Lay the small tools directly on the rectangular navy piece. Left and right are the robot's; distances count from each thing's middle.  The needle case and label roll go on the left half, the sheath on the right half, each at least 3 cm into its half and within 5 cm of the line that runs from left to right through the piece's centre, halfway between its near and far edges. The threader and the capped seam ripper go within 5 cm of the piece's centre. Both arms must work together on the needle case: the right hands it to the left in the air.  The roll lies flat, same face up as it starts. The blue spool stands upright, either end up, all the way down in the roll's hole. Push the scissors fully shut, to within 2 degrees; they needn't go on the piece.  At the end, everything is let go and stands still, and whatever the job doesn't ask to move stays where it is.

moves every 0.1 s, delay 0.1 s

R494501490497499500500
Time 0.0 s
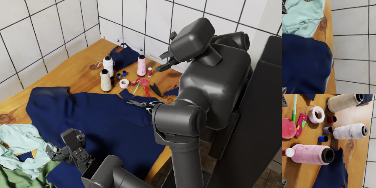C545 R521726532422559519526503597108e624713466 L414727410437528572575499566108e533713332

R488502481494497500500
R476501464492494500489
R469502453490493499488
R453502453492490496478
R442503461497487497483
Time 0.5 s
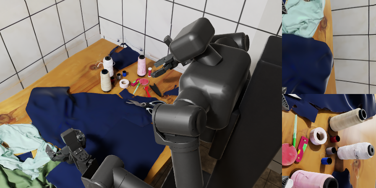C545 R512729517423563506520515597099e617715470 L414727410437528572575499566108e533713332

R460499478499492495490
R458501500503494488486e469467603
R444504516507493481489e446445632
R435509529512493477485e425436636
R431511540516493474490e408428625
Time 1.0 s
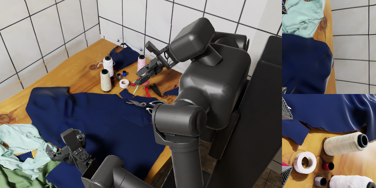C545 R492734507427568495506515599077e604714489 L414727410437528572575499566108e533713332

R448514542515496478494e430432602
R470517543513499484500e460442573
R490511534508502491500e486465537
R500506511503501497500
hold
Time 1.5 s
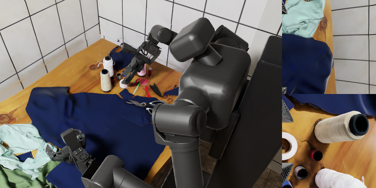C545 R477741517443582502503500600069e586696518 L414727410437528572575499566108e533713332

hold
hold
hold
R501508501
R502515502
R503520500e511492507
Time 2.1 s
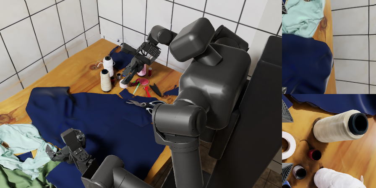C545 R476742518442582502503500600069e587696519 L414727410437528572575499566108e533713332

R502521499e509492507
R503517500
R501510500
R501505500499500499476
R501503500499500499476
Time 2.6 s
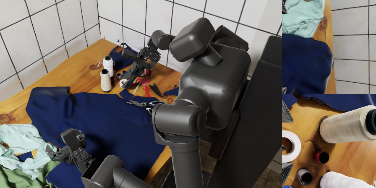C545 R477749517443582502503500600065e590694520 L414727410437528572575499566108e533713332

R501501500500500500481e502494505
R500500500500500500492e502493506
R500497501500500500492
R499494501500500500492
R499485500
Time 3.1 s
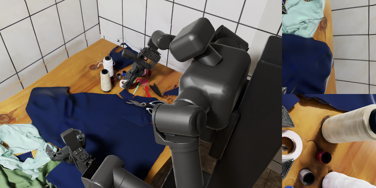C545 R478750517443582502503500600053e590692521 L414727410437528572575499566108e533713332

R498477500
R496481500
R496491501e499493505
R498497499e501494504
hold
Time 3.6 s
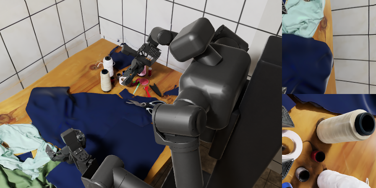C545 R477744517443582501503500600053e589691523 L414727410437528572575499566108e533713332

hold
hold
hold
hold
hold
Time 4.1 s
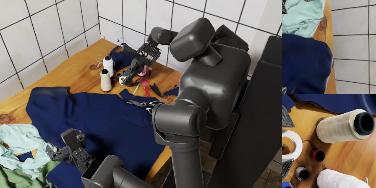C545 R477743517443582502503500600053e589690523 L414727410437528572575499566108e533713332

hold
R500493495
R500485490500498500490
R496485467500494501490
R495490449500492501490
R495497430499490501490e483507494
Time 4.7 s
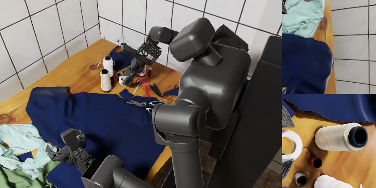C545 R477739510443582500499499600053e586691522 L414727410437528572575499566108e533713332

R495498427499489500490e480506493
R497499426500488500490
R495499425500488501490
R496499423499488500490
R496499423499488500490e467508482
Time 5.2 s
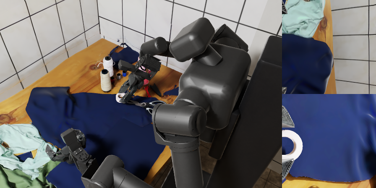C545 R475739472444582489480500598053e574697515 L414727410437528572575499566108e533713332

R496499424499489500490e466505482
R497499426500489500490
R497499424500488500490
R497499424499488500490
R497499424499489500490
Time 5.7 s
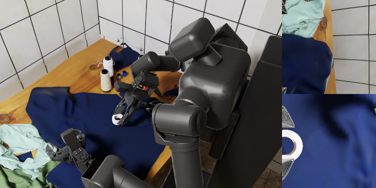C545 R473739435448582478462500593053e557700502 L414727410437528572575499566108e533713332

R497499426500489501490e462494470
R497500427500489501490e463490471
R497502433501489501490
R498512450500492500490
R500521467500495500490
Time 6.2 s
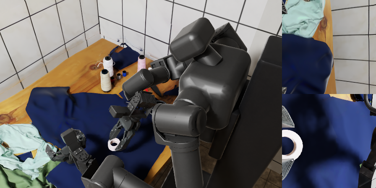C545 R472741403451582470447500585053e543699488 L414727410437528572575499566108e533713332

R501522486e496498498
R503517492e497496504
R500508500500500500514
R500504502500500500512
R500500499500500500510
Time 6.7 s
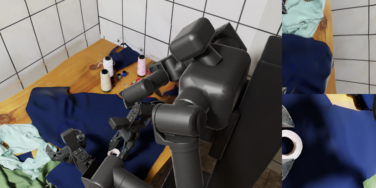C545 R472748400452582469446500584061e541699486 L414727410437528572575499566108e533713332

Re497496502
R501499498e497496502
hold
hold
hold
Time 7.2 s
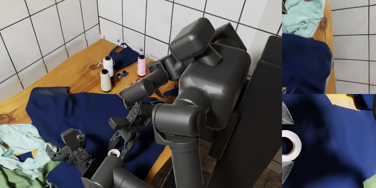C545 R472748399452582469446500584064e540697487 L414727410437528572575499566108e533713332

R500489500500500500496
R500478500
R498467516500498501500
R499463531499496501500
R497476557500495501500e508474551
R498489568500493501500e520473559
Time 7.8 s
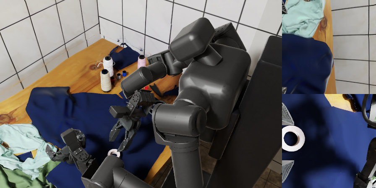C545 R473737407455582466442502582061e540693494 L414727410437528572575499566108e533713332

R497496578502494502494
R499496576501494502494
R500497575501494501495
R501497576501494501500
R501497575501493501493
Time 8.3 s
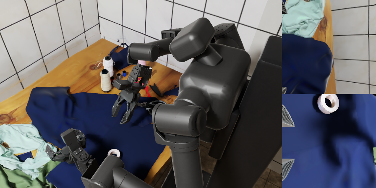C545 R474735443459582460432501573056e556680520 L414727410437528572575499566108e533713332

R503499575502493500494
R503500575502494500495
R502500575501494500500
R503501577501494500493e533485511
R503501576501494500494e526492506
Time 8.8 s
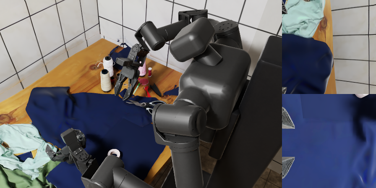C545 R475734482465582455421500561048e575665534 L414727410437528572575499566108e533713332

R503502575500494500495
R503502575500494500500
R503502576501494499493
R502501575501494500494
R500501569500495501495
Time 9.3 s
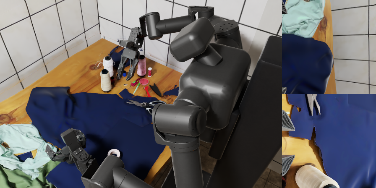C545 R477735515472582451414501551041e581663535 L414727410437528572575499566108e533713332

R500503563500495500500e475512493
R498508542e477513492
R496513521
R499510506
R500504501
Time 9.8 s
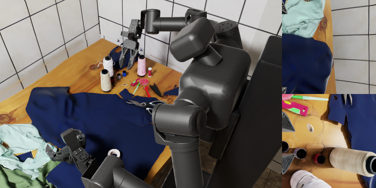C545 R478738537474582449411500546038e573667533 L414727410437528572575499566108e533713332

hold
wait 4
R499506499
R499512500
R500517500
R501518500
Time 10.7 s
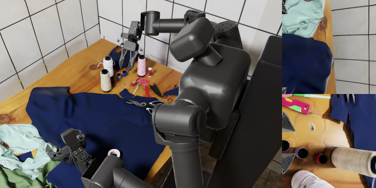C545 R477742537474582449411500546038e571669532 L414727410437528572575499566108e533713332

R501514500
R501510500
R500505501500499500476
R501503500500499500476
R501502500500500499481
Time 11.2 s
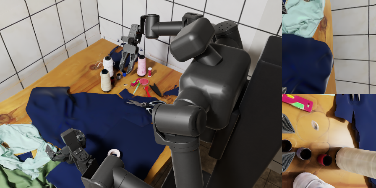C545 R477746537474582449411500545022e569670531 L414727410437528572575499566108e533713332

R501502500500500499493
R501499501500500499493
R501496501500500500493
R501486501
R500478501
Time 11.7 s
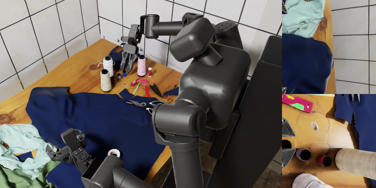C545 R477745536475582448411501545021e569670531 L414727410437528572575499566108e533713332

R499482502
R499492501
R500498501
R500498501
R500498501
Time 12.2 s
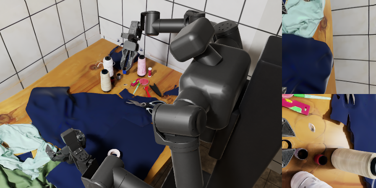C545 R477740537474582449411500545021e572668532 L414727410437528572575499566108e533713332

R500498501
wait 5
R499491497
R499483494
R498483473
R498490453
R499496435
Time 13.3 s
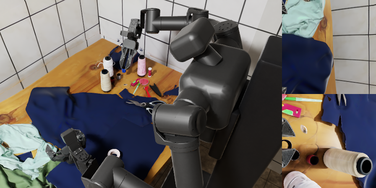C545 R476734530473582449411500546021e575666534 L414727410437528572575499566108e533713332

R501502430
R502503428
R502503427e499513496
R501502428e493517494
R498501425
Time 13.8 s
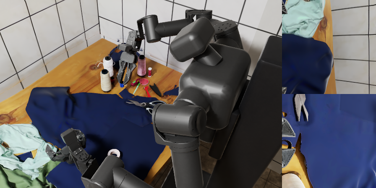C545 R475734494474582450411500546021e577668533 L414727410437528572575499566108e533713332

R498500425
R499500425
R499500426
R499500426e466528476
R499500425499499500490e463532469
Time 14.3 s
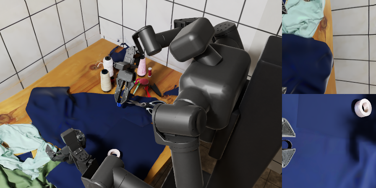C545 R474734463474583450411500546021e567675527 L414727410437528572575499566108e533713332

R498499423
R499499424
R499499425
R500499425
R499499425
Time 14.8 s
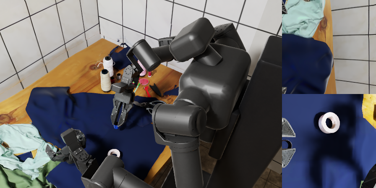C545 R473734428473582450411499546021e549689509 L414727410437528572575499566108e533713332

R499500431
R500502437
R501508457
R502512473
R500510490e497499496
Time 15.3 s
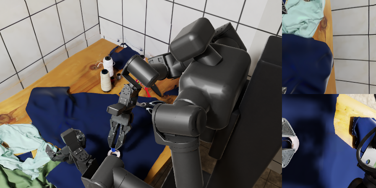C545 R472735401474582449411500545021e538696487 L414727410437528572575499566108e533713332

R502505494e497497500
hold
hold
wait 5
R499504500
R499507501
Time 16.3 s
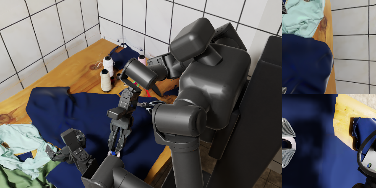C545 R472737398474582449411500545021e538696486 L414727410437528572575499566108e533713332

R499510502
R500511501
R501512500
R502513500e498494508
R501508500500501499514e495491508
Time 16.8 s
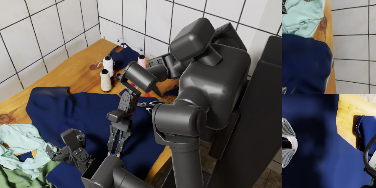C545 R472742398474582448411500545021e539696488 L414727410437528572575499566108e533713332

R498503504501501500514
R498499501501500500511
R500500500500500500505
hold
hold
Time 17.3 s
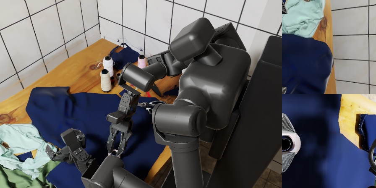C545 R472743399474582449411500546033e538694490 L414727410437528572575499566108e533713332

hold
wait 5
R500490501
R500479501
R504476520501499500494
R508479541502498500494e504475540
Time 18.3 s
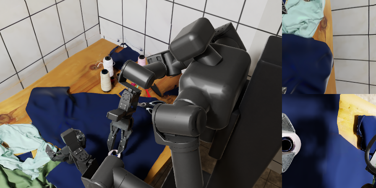C545 R473739400475582449411501546033e538692492 L414727410437528572575499566108e533713332

R510492564503499500495e516468559
R508498572504499501500
R513504574505498499500
R513503573505498499500
R514503574504498499500
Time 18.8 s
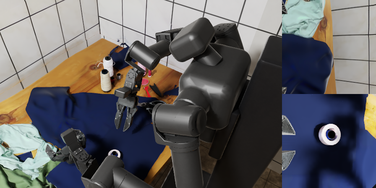C545 R479736430478584451409501542029e549679516 L414727410437528572575499566108e533713332

R515504573504498499500
R515504573504498499494
R515504572504499499494
R515504573504499498495e545484517
R515504573504499498500e542489512
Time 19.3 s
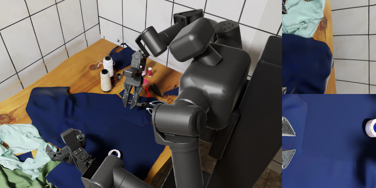C545 R487737465481587455407500538024e571665533 L414727410437528572575499566108e533713332

R515505572503500498500
R515505572503500498500
R514507567503499498500
R512507562503499499500
R508512541
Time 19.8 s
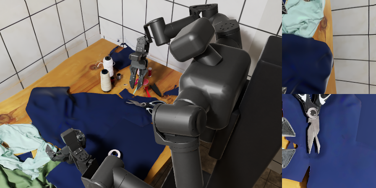C545 R494739499485590459406500534023e587660536 L414727410437528572575499566108e533713332

R505516523
R503512506
R502506502e500506499
Re500505499
hold
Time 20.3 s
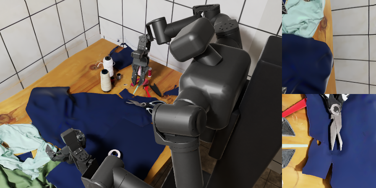C545 R495743507485591460406500535023e590660536 L414727410437528572575499566108e533713332

hold
hold
hold
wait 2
R500506500
R500512500
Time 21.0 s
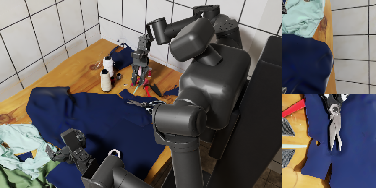C545 R495744507485591460406500535023e590661536 L414727410437528572575499566108e533713332

R501517500
R501518500
R501514500
R501509499
R501505499500501500483
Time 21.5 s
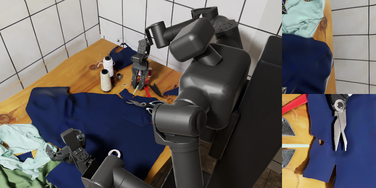C545 R495750507485591460406500535023e588663536 L414727410437528572575499566108e533713332

R501503499500501500483
R502502499500500499488
hold
R501498499
R500495500
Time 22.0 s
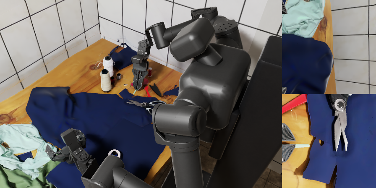C545 R495751507485591460406500535007e588664536 L414727410437528572575499566108e533713332

R500486500
R500478501
R498483502
R498492502
R499498501
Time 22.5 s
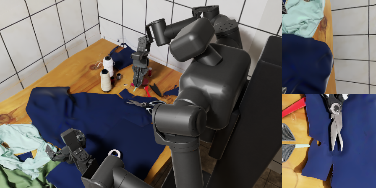C545 R495745507486591460406501535007e589662536 L414727410437528572575499566108e533713332

R500498501
R499498501
R499498501
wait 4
R500491496
R500483492
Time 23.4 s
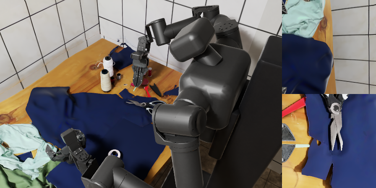C545 R495744507486591460406501535007e589662536 L414727410437528572575499566108e533713332

R497484470500501501500
R496490450
R497495431500500501500
R496497426
R498499423499500500500e465527489
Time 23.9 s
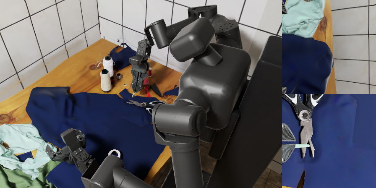C545 R494739487484591462408500540007e584663535 L414727410437528572575499566108e533713332

R498500423e459534483
R498500420498500500500
R497499421499500500500
R497499421499500500500
R497498421498500501500
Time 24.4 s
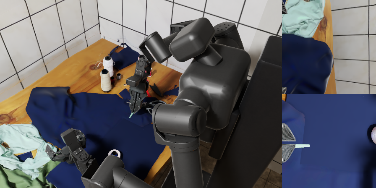C545 R492740449483592464410500543007e560678523 L414727410437528572575499566108e533713332

R499499421498501500500
R497499423
R492499426500503500500e445495450
R494500417e450503438
R497513434500502500500e468505451
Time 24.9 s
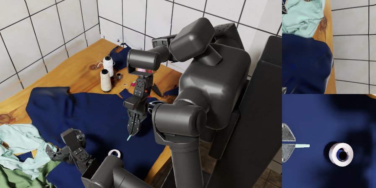C545 R491740419481591463411500545007e541685505 L414727410437528572575499566108e533713332

R500525456e485505472
R502526486
R502519496
R501510499500500500512
R502506501500500499512e494485508
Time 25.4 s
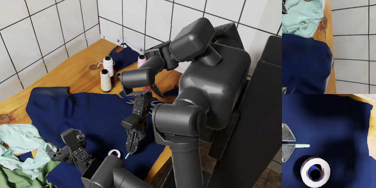C545 R490749405481591463411500546008e533685494 L414727410437528572575499566108e533713332

R501502500500500500509e493484507
R497502505
R499502502
hold
hold
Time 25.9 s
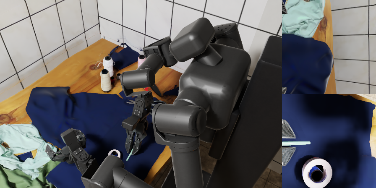C545 R490749405481591463411500546017e532683496 L414727410437528572575499566108e533713332

hold
hold
hold
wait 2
R500490500
R500480500
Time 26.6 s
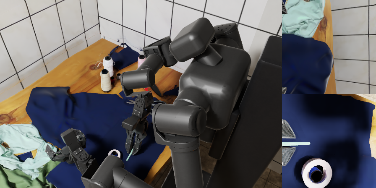C545 R491749405481591463411500546017e532681497 L414727410437528572575499566108e533713332

R498474516500500500508e496476516
R498474533501501500508e502467530
R496485556503503500506
R499493564503503500500
R499498569503503500500
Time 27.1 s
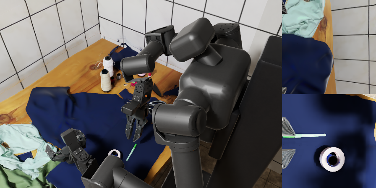C545 R491740423482592465413501548024e537671510 L414727410437528572575499566108e533713332

R500498568503503499500e534471542
R500498568503503499508e535468539
R500498570504503500508
R502499569503503499506
R503500567503503499500
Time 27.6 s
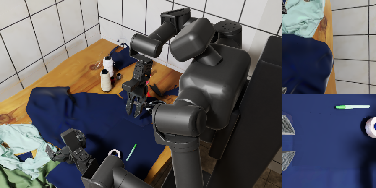C545 R491739453482593469415501552030e553660527 L414727410437528572575499566108e533713332

R502500568503503499500
R503500567503503498500
R502500569504503498508
R501500569503503499508
R502500568503504499506e530497506
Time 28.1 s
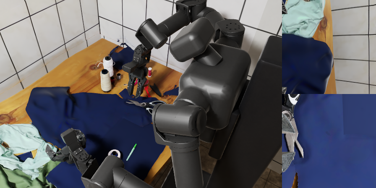C545 R492739487484595474417501555035e571651535 L414727410437528572575499566108e533713332

R503501569503504498500e526501504
R502503559502503498500
R502506555502503499500
R502511534
R502515518501502499500
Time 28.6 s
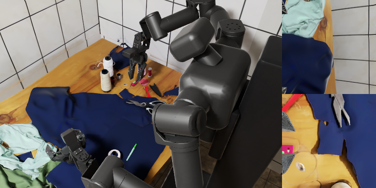C545 R492741516484596479419500559038e581650537 L414727410437528572575499566108e533713332

R501512504
R500506500
R500502498
R500501498
R500501498
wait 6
R500506500
R500512500500501500500
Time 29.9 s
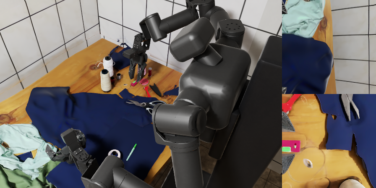C545 R492744519485597480420500560038e581651537 L414727410437528572575499566108e533713332

R500516501
R501517500
R501513500
R501509501
R500505501500500500474
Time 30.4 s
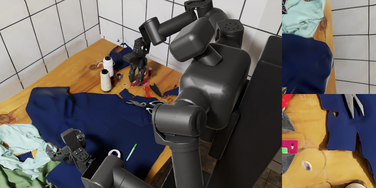C545 R492750519485597480420500561038e580654537 L414727410437528572575499566108e533713332

R501502501500500500474
R501501501500500500479
R501501501500501500490
R501498501500501500490
R501495501500500500490
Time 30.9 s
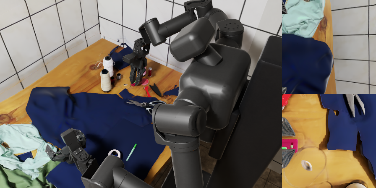C545 R492751519484597480421500561023e580654537 L414727410437528572575499566108e533713332

R501486501
R499477502
R498483502
R497491502
R499498501
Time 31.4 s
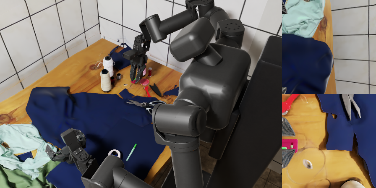C545 R492746519485597480420500560023e581651537 L414727410437528572575499566108e533713332

R500498501
R500498501
R499498501
R499498501
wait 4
R500492498
R499483495
R496483474
R494489456
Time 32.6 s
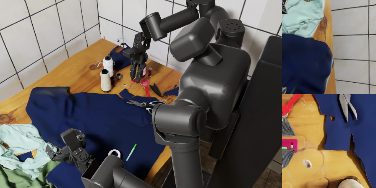C545 R492742517485597480421500562023e580651537 L414727410437528572575499566108e533713332

R493495437499498501490
R493499432
R494501428498498500490e465525489
R493500428498498500490e462532485
R493501427497498501490
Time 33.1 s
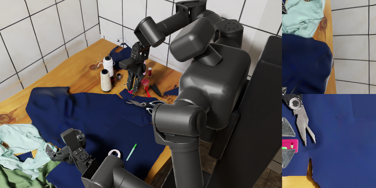C545 R489739489483597480422499562023e567656533 L414727410437528572575499566108e533713332

R493501426498498501490
R494501427
R493500425497499500490e454525463
R492500427497499500490
R491501432
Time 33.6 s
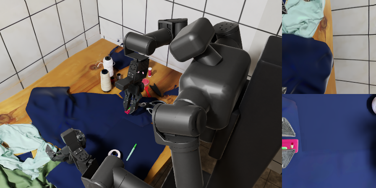C545 R486739454482596478421499561023e546671518 L414727410437528572575499566108e533713332

R493502431498499500490
R495503430e464491463
R496505435e467484465
R494507443
R496517461
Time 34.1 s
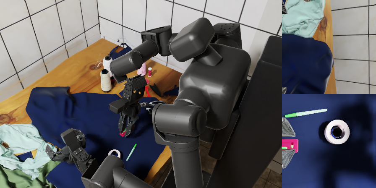C545 R482739421482595476421500561023e529671500 L414727410437528572575499566108e533713332

R499525476
R501525491e498499497
R504519494e498493502
R499509502501500501514
R501504502500500501513
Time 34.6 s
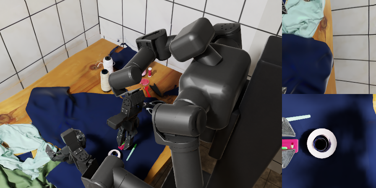C545 R481748412482595476421500561024e524670493 L414727410437528572575499566108e533713332

R500501500500500501511
R501502499e499495501
R501502499e498495500
hold
hold
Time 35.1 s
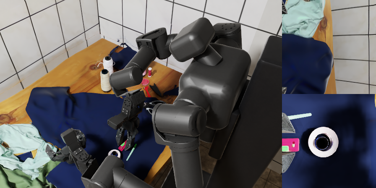C545 R481749412481595476421500561035e524669494 L414727410437528572575499566108e533713332

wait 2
R501491499
R500481499
R506476515501494500500
R512476531503489500500
R519484551505485501506e514470537
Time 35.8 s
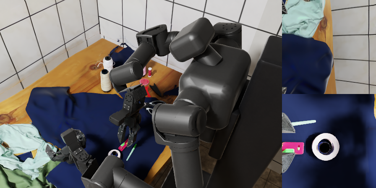C545 R485742417485596476416500554035e526664499 L414727410437528572575499566108e533713332

R523491557506482501506e522470543
R527497564508480500505
R528499562507480500500
R529499562507480500500
R531500564507480500500
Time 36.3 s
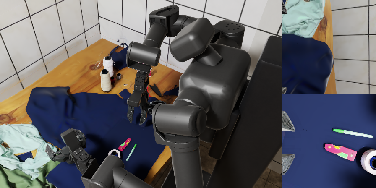C545 R496740442491598481403496524040e538651517 L414727410437528572575499566108e533713332

R531500565508481499500
R532500566508481499500
R531499565507481499500
R532500565507482499500e564479521
R531500565507482499500e567490517
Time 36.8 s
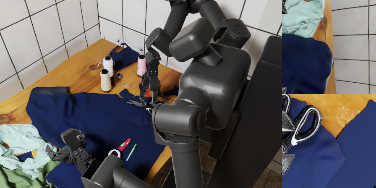C545 R511739472497599490401496486041e563632531 L414727410437528572575499566108e533713332

R533501562506483498500
R528503557506485499500
R523505552505487500500
R514511532503493499500
R506515517501498499500e508511502
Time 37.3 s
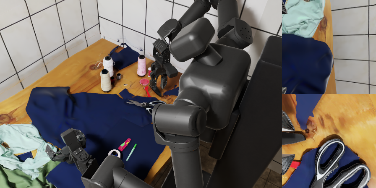C545 R525742500500600500410500457041e589630536 L414727410437528572575499566108e533713332

R502510505e502509502
R502505501
hold
hold
hold
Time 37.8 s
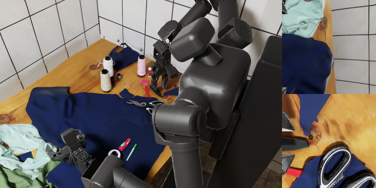C545 R525744501501600500410501455041e590633537 L414727410437528572575499566108e533713332

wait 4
R500506503
R500512506
R502516504
R503517501
R503513500
R502509500
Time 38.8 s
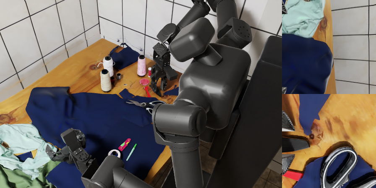C545 R525750502500600500410500456041e588634537 L414727410437528572575499566108e533713332

R501505500501499500473
R501503500501499500474
R502501499500500500479
R502501498500500499488
R502498498500500499488
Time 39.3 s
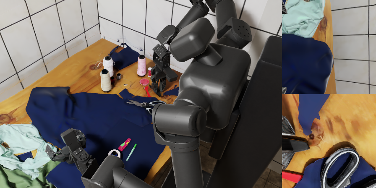C545 R525752503500600501411500455027e587634537 L414727410437528572575499566108e533713332

R502495499500500499488
R502486499
R500479500
R499484500e514501500
R498493500e508503500
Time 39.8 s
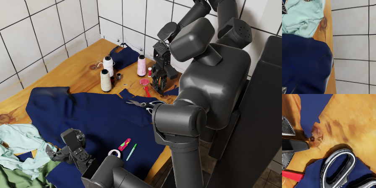C545 R526747503501600501411501455027e590633537 L414727410437528572575499566108e533713332

R499499499
hold
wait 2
R499491498
R499482496500499500490
R492482477499496501490
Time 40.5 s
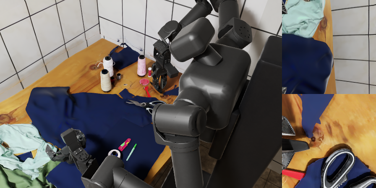C545 R526744502501600501411502455027e590634537 L414727410437528572575499566108e533713332

R487487460500493501490
R485494444500489500490
R485498437500488500490e439501492
R484500434500487500490e436508488
R486501431499487499490
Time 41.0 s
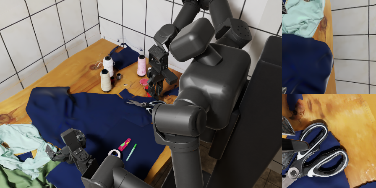C545 R518739480500600501417500444027e572631534 L414727410437528572575499566108e533713332

R485501432499488499490
R484501433499488500490
R483501434500488500490
R483501434500488500490e446522460
R484504437499489500490e454526460
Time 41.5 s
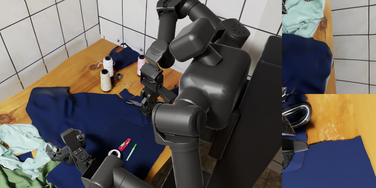C545 R510739445500600502432501427027e540637518 L414727410437528572575499566108e533713332

R486508440499490500490
R491518461500494500490
R495526480500497500490e488528484
R499525496e498527497
R504519498
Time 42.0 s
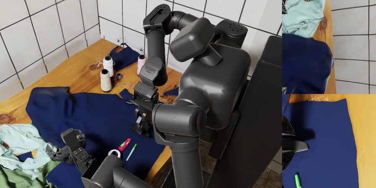C545 R505746428499600501439500420027e527647505 L414727410437528572575499566108e533713332

R502510499500500499514
R501505500500500500511
R500502500500500500509e503508503
Re503508503
hold
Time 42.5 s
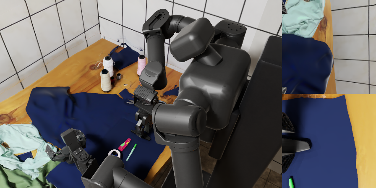C545 R506750428500600501440500420037e527652505 L414727410437528572575499566108e533713332

hold
hold
hold
hold
hold
hold
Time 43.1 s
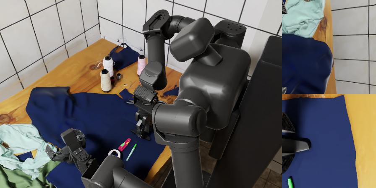C545 R506750428500600500439501421037e528652506 L414727410437528572575499566108e533713332

hold
R500489500
R500478500
R499472521500508501500
R498473542500517501500e531494537
R499484561500525500514e545500546
R501494566499528500514
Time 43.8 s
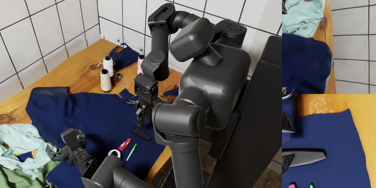C545 R505740439500600501428501431038e536649515 L414727410437528572575499566108e533713332

R504500571500530500511
R504500572500530500500
R504500572500530500511
R502500572500530500511
R501500571500529500508
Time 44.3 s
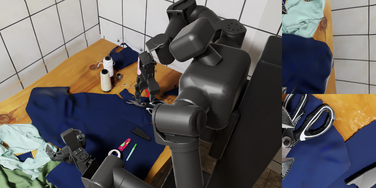C545 R506740478500600500402501481058e564650533 L414727410437528572575499566108e533713332

R501500573500530500500e548507512
R501500573500531500511e543508508
R502501573500531500511
R502503567500528500508
R501506562500525500500
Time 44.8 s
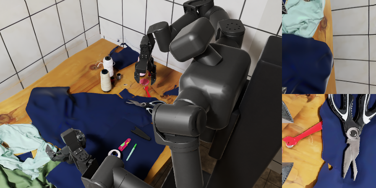C545 R506740514501600500405501532070e581651537 L414727410437528572575499566108e533713332

R501514538500515500500
R501520517500507500500
R502515501
R501506499
hold
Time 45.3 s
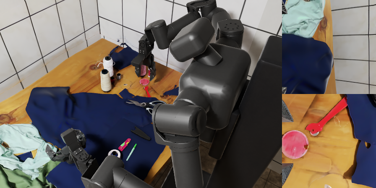C545 R507746524501600500411501545070e584653537 L414727410437528572575499566108e533713332

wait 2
R501506498
R502513498
R503517498
R503518499
R502513499
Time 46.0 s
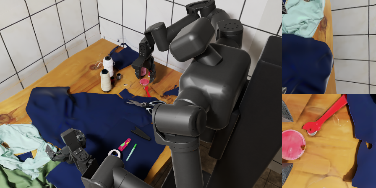C545 R507750524500600500411500545070e584655537 L414727410437528572575499566108e533713332

R502509499
R501504499500500500476
R501502499500500500476
R501501499500500500481
R502502499500500500492
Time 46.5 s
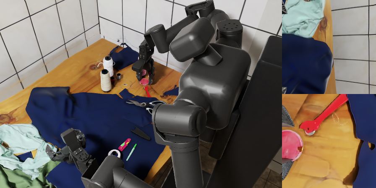C545 R507753524500600500411500545055e584656537 L414727410437528572575499566108e533713332

R502499499500500500492
R502495499500500499492
R501486499
R499478501
R498484501
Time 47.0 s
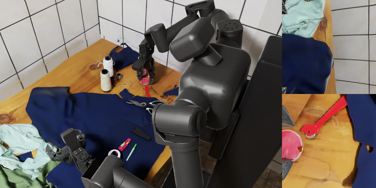C545 R508750523502600500411502545055e584655537 L414727410437528572575499566108e533713332

R498492502
R499498501
R499498502
R499498502
R499498502
R499499501
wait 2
R500490500 L509499504499502501494
R500481500 L517499509499503501494
R494471490499504502490 L532498517498506502495
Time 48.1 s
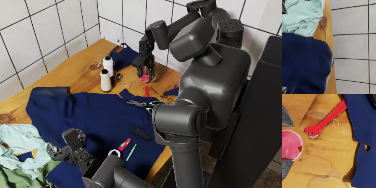C545 R508745523502600500411501545055e584654537 L416727411438528573576500565107e535712331

R490465480498509503490 L542497522497507503500
R481473459497516506490 L553497527497509504489e521485481
R473483445496522507490 L558496531497510504490e520483479
R475490434494524506490 L561498531496511504492
R484497456495513504490 L538498520498507502500
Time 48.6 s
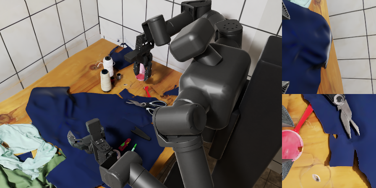C545 R501733508494600497426497567055e575655536 L438724423446528579584509554095e543707324

R480493455496521505490e459490489 L538499519498507502500
R472487439495528508490e455485487 L548497524496509504490
R467484422493534509490e455484485 L562495532496511503490
R464480415493539509490e457485484 L562495532497511503492
R464478417493544507490e459490483 L562495532497511504500
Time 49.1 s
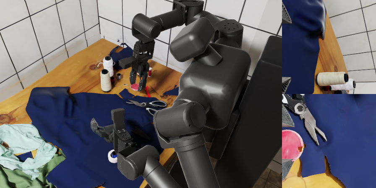C545 R494735491484598491439497579055e563654533 L462723435456530585590518540086e548702319

R471479435496543504490e464495485 L561496532497511504492
R481485454498538499490e471499486 L561495534497511503492
R493493477500526496490e480500490 L544500538498509502494
R501501492501510497490 L527503543499507502500
R501502499 L508506535500503501500
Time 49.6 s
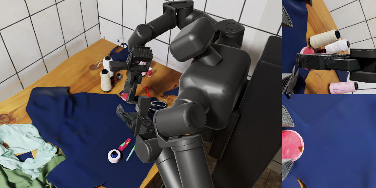C545 R484729470475597493476501597055e553653528 L487722452468533589594526524077e544702318

L500504526
L496503512
L498500505
L500500501
hold
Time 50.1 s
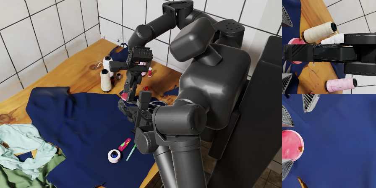C545 R484729470475597494477500597055e553653528 L487724461470533589594526522077e540709326

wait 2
L498503508
L496506515
L493508522
L492509526
L492507523
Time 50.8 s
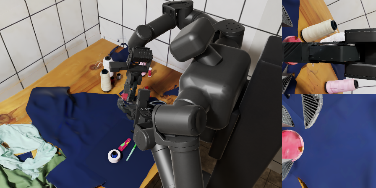C545 R484729470475597494477500597055e553653528 L485727467470533589594526522077e538712331

L494505519
L497503510500501500470
L499501504500501500470
L499500500500500500476
L499500500500500501491
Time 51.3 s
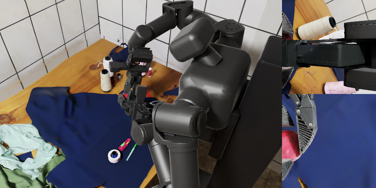C545 R484729470475597494477500597055e553653528 L484729473471533590594526522055e535716338

L499500500500500501492
L499500500500500500492
L499500500500500500493
hold
R500500500500500500517
R500500500500500500517
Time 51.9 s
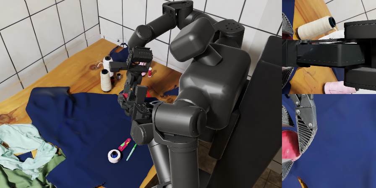C545 R484729470475597494477500597056e553653528 L484729473471533590594526522055e535716338

R500499500500500500514
R500499500500500500506
R502492501
R503485502
R507483505501504500500 L503501491
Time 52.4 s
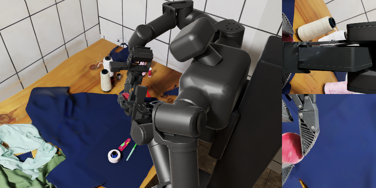C545 R486728469476597493476501597070e554652529 L483729473470533590594526522055e535715337

R511486506501508500500 L505502481
R524508507500514498512 L507504464
R535528510500519497512 L508504453499499499490
R546541509500522495522 L502506441498499497490
R547543508499522495516 L495506436497499495490
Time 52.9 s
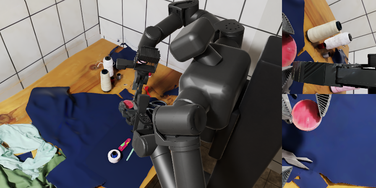C545 R495731473477597500499500600081e562654532 L486729458471533590594525522055e540706323

R542539506499519495523 L486507432496499494490
R537534507500517496517 L484507433496499493490
R527525505500512497511 L481507432496498493490
R521518503499509497505 L481507433496498493490
R510509503500505499500 L480508432495498494490e516462483
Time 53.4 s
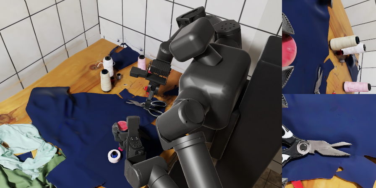C545 R513747475483598504529501596108e575663534 L479731424476540588597513521055e548684304

R504503502e499493502 L480508432495498494490e514467488
R501500502e496490502 L481508432495499493490
R499499503 L480508433496498493490
R499499502 L481515441496498494490
L484524448496498495490
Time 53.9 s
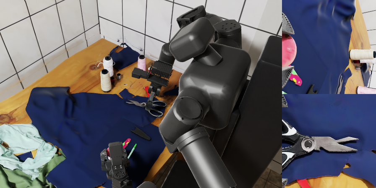C545 R514748476484599505530500595108e575662535 L470735392480548585598502522055e553672300

L491531470498499497490
L496534489
Re496492501 L501526501
Re495491501 L501518501
L500508501500500500516
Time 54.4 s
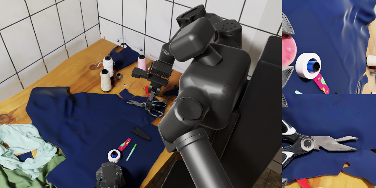C545 R514748476484599505531500595108e575661535 L468748385481550584597500522055e551675300

L500504500500500500516
L500501501500500500513
L501501500500500500506
hold
hold
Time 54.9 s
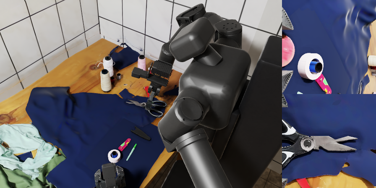C545 R514748476484599505530500595108e574660535 L468749385480550585597500522069e550676300

hold
hold
hold
R501506498 L501491498
R502511496500502500500 L501481496
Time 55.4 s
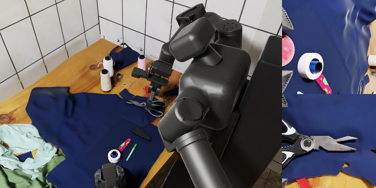C545 R514748476483598505530500595108e574661535 L468748384480550584597500523069e551674300

R503516496 L497467487
R503518499 L494458479
R502517500 L486460470
R502515501 L482466466
R502506500500501499490 L483477471
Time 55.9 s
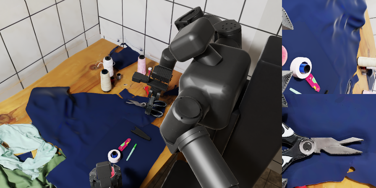C545 R514755475483598505532500595108e573663534 L464730374481549585598500522069e554667298

R502499500500501499490 L487485478
R501495500500500500482 L494493489
R500493501500500501486e499492502 L498497496
R500495502500500500480e498491502
R500497502501500500485
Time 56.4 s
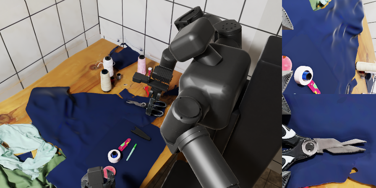C545 R515754474484599505532501595089e573663534 L461727368480550584597500523070e553665297

R500499502501500500490
R500499501500500500492
R499499501500500500492
R499500501500500500492
hold
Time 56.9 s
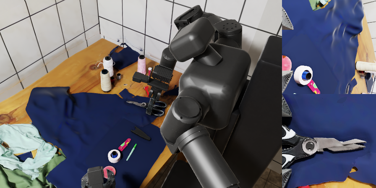C545 R515754474484599505532500595086e572662534 L461727368480550584597500522070e553665297

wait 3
R500499501500500500514
R500499500500500500513
R500489500500500500511
R501479500500500500505
R499463500
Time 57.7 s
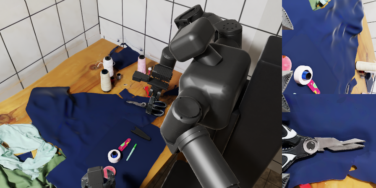C545 R515751474485599505532500595098e573660534 L461727368480550584597500522070e553665297

R499454500
R496459500
R497469501
R499485501
R499495501e499492501
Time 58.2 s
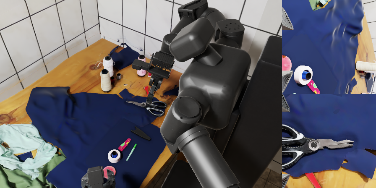C545 R515734474484599505532500595098e574653536 L461727368480550584597500522070e553665297

Re498494500
hold
R502500498
R502500498
hold
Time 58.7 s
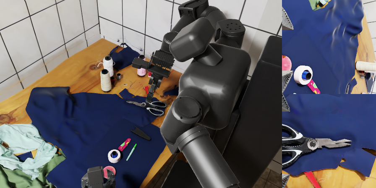C545 R515733475484599505532500595098e574651536 L461727368480550584597500522070e553665297

hold
hold
hold
hold
hold
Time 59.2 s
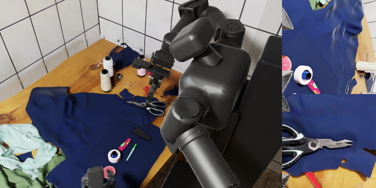C545 R515733475484599505532500595098e574651536 L461727368480550584597500522070e553665297

hold
hold
hold
hold
hold
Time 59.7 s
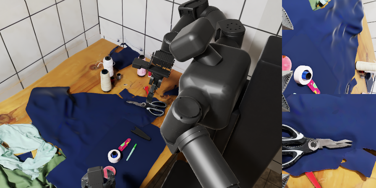C545 R515733475484599505532500595098e574651536 L461727368480550584597500522070e553665297

hold
hold
hold
hold
hold
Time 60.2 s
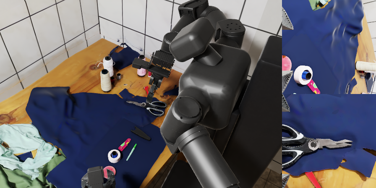C545 R515733475484599505532500595098e574651536 L461727368480550584597500522070e553665297

done
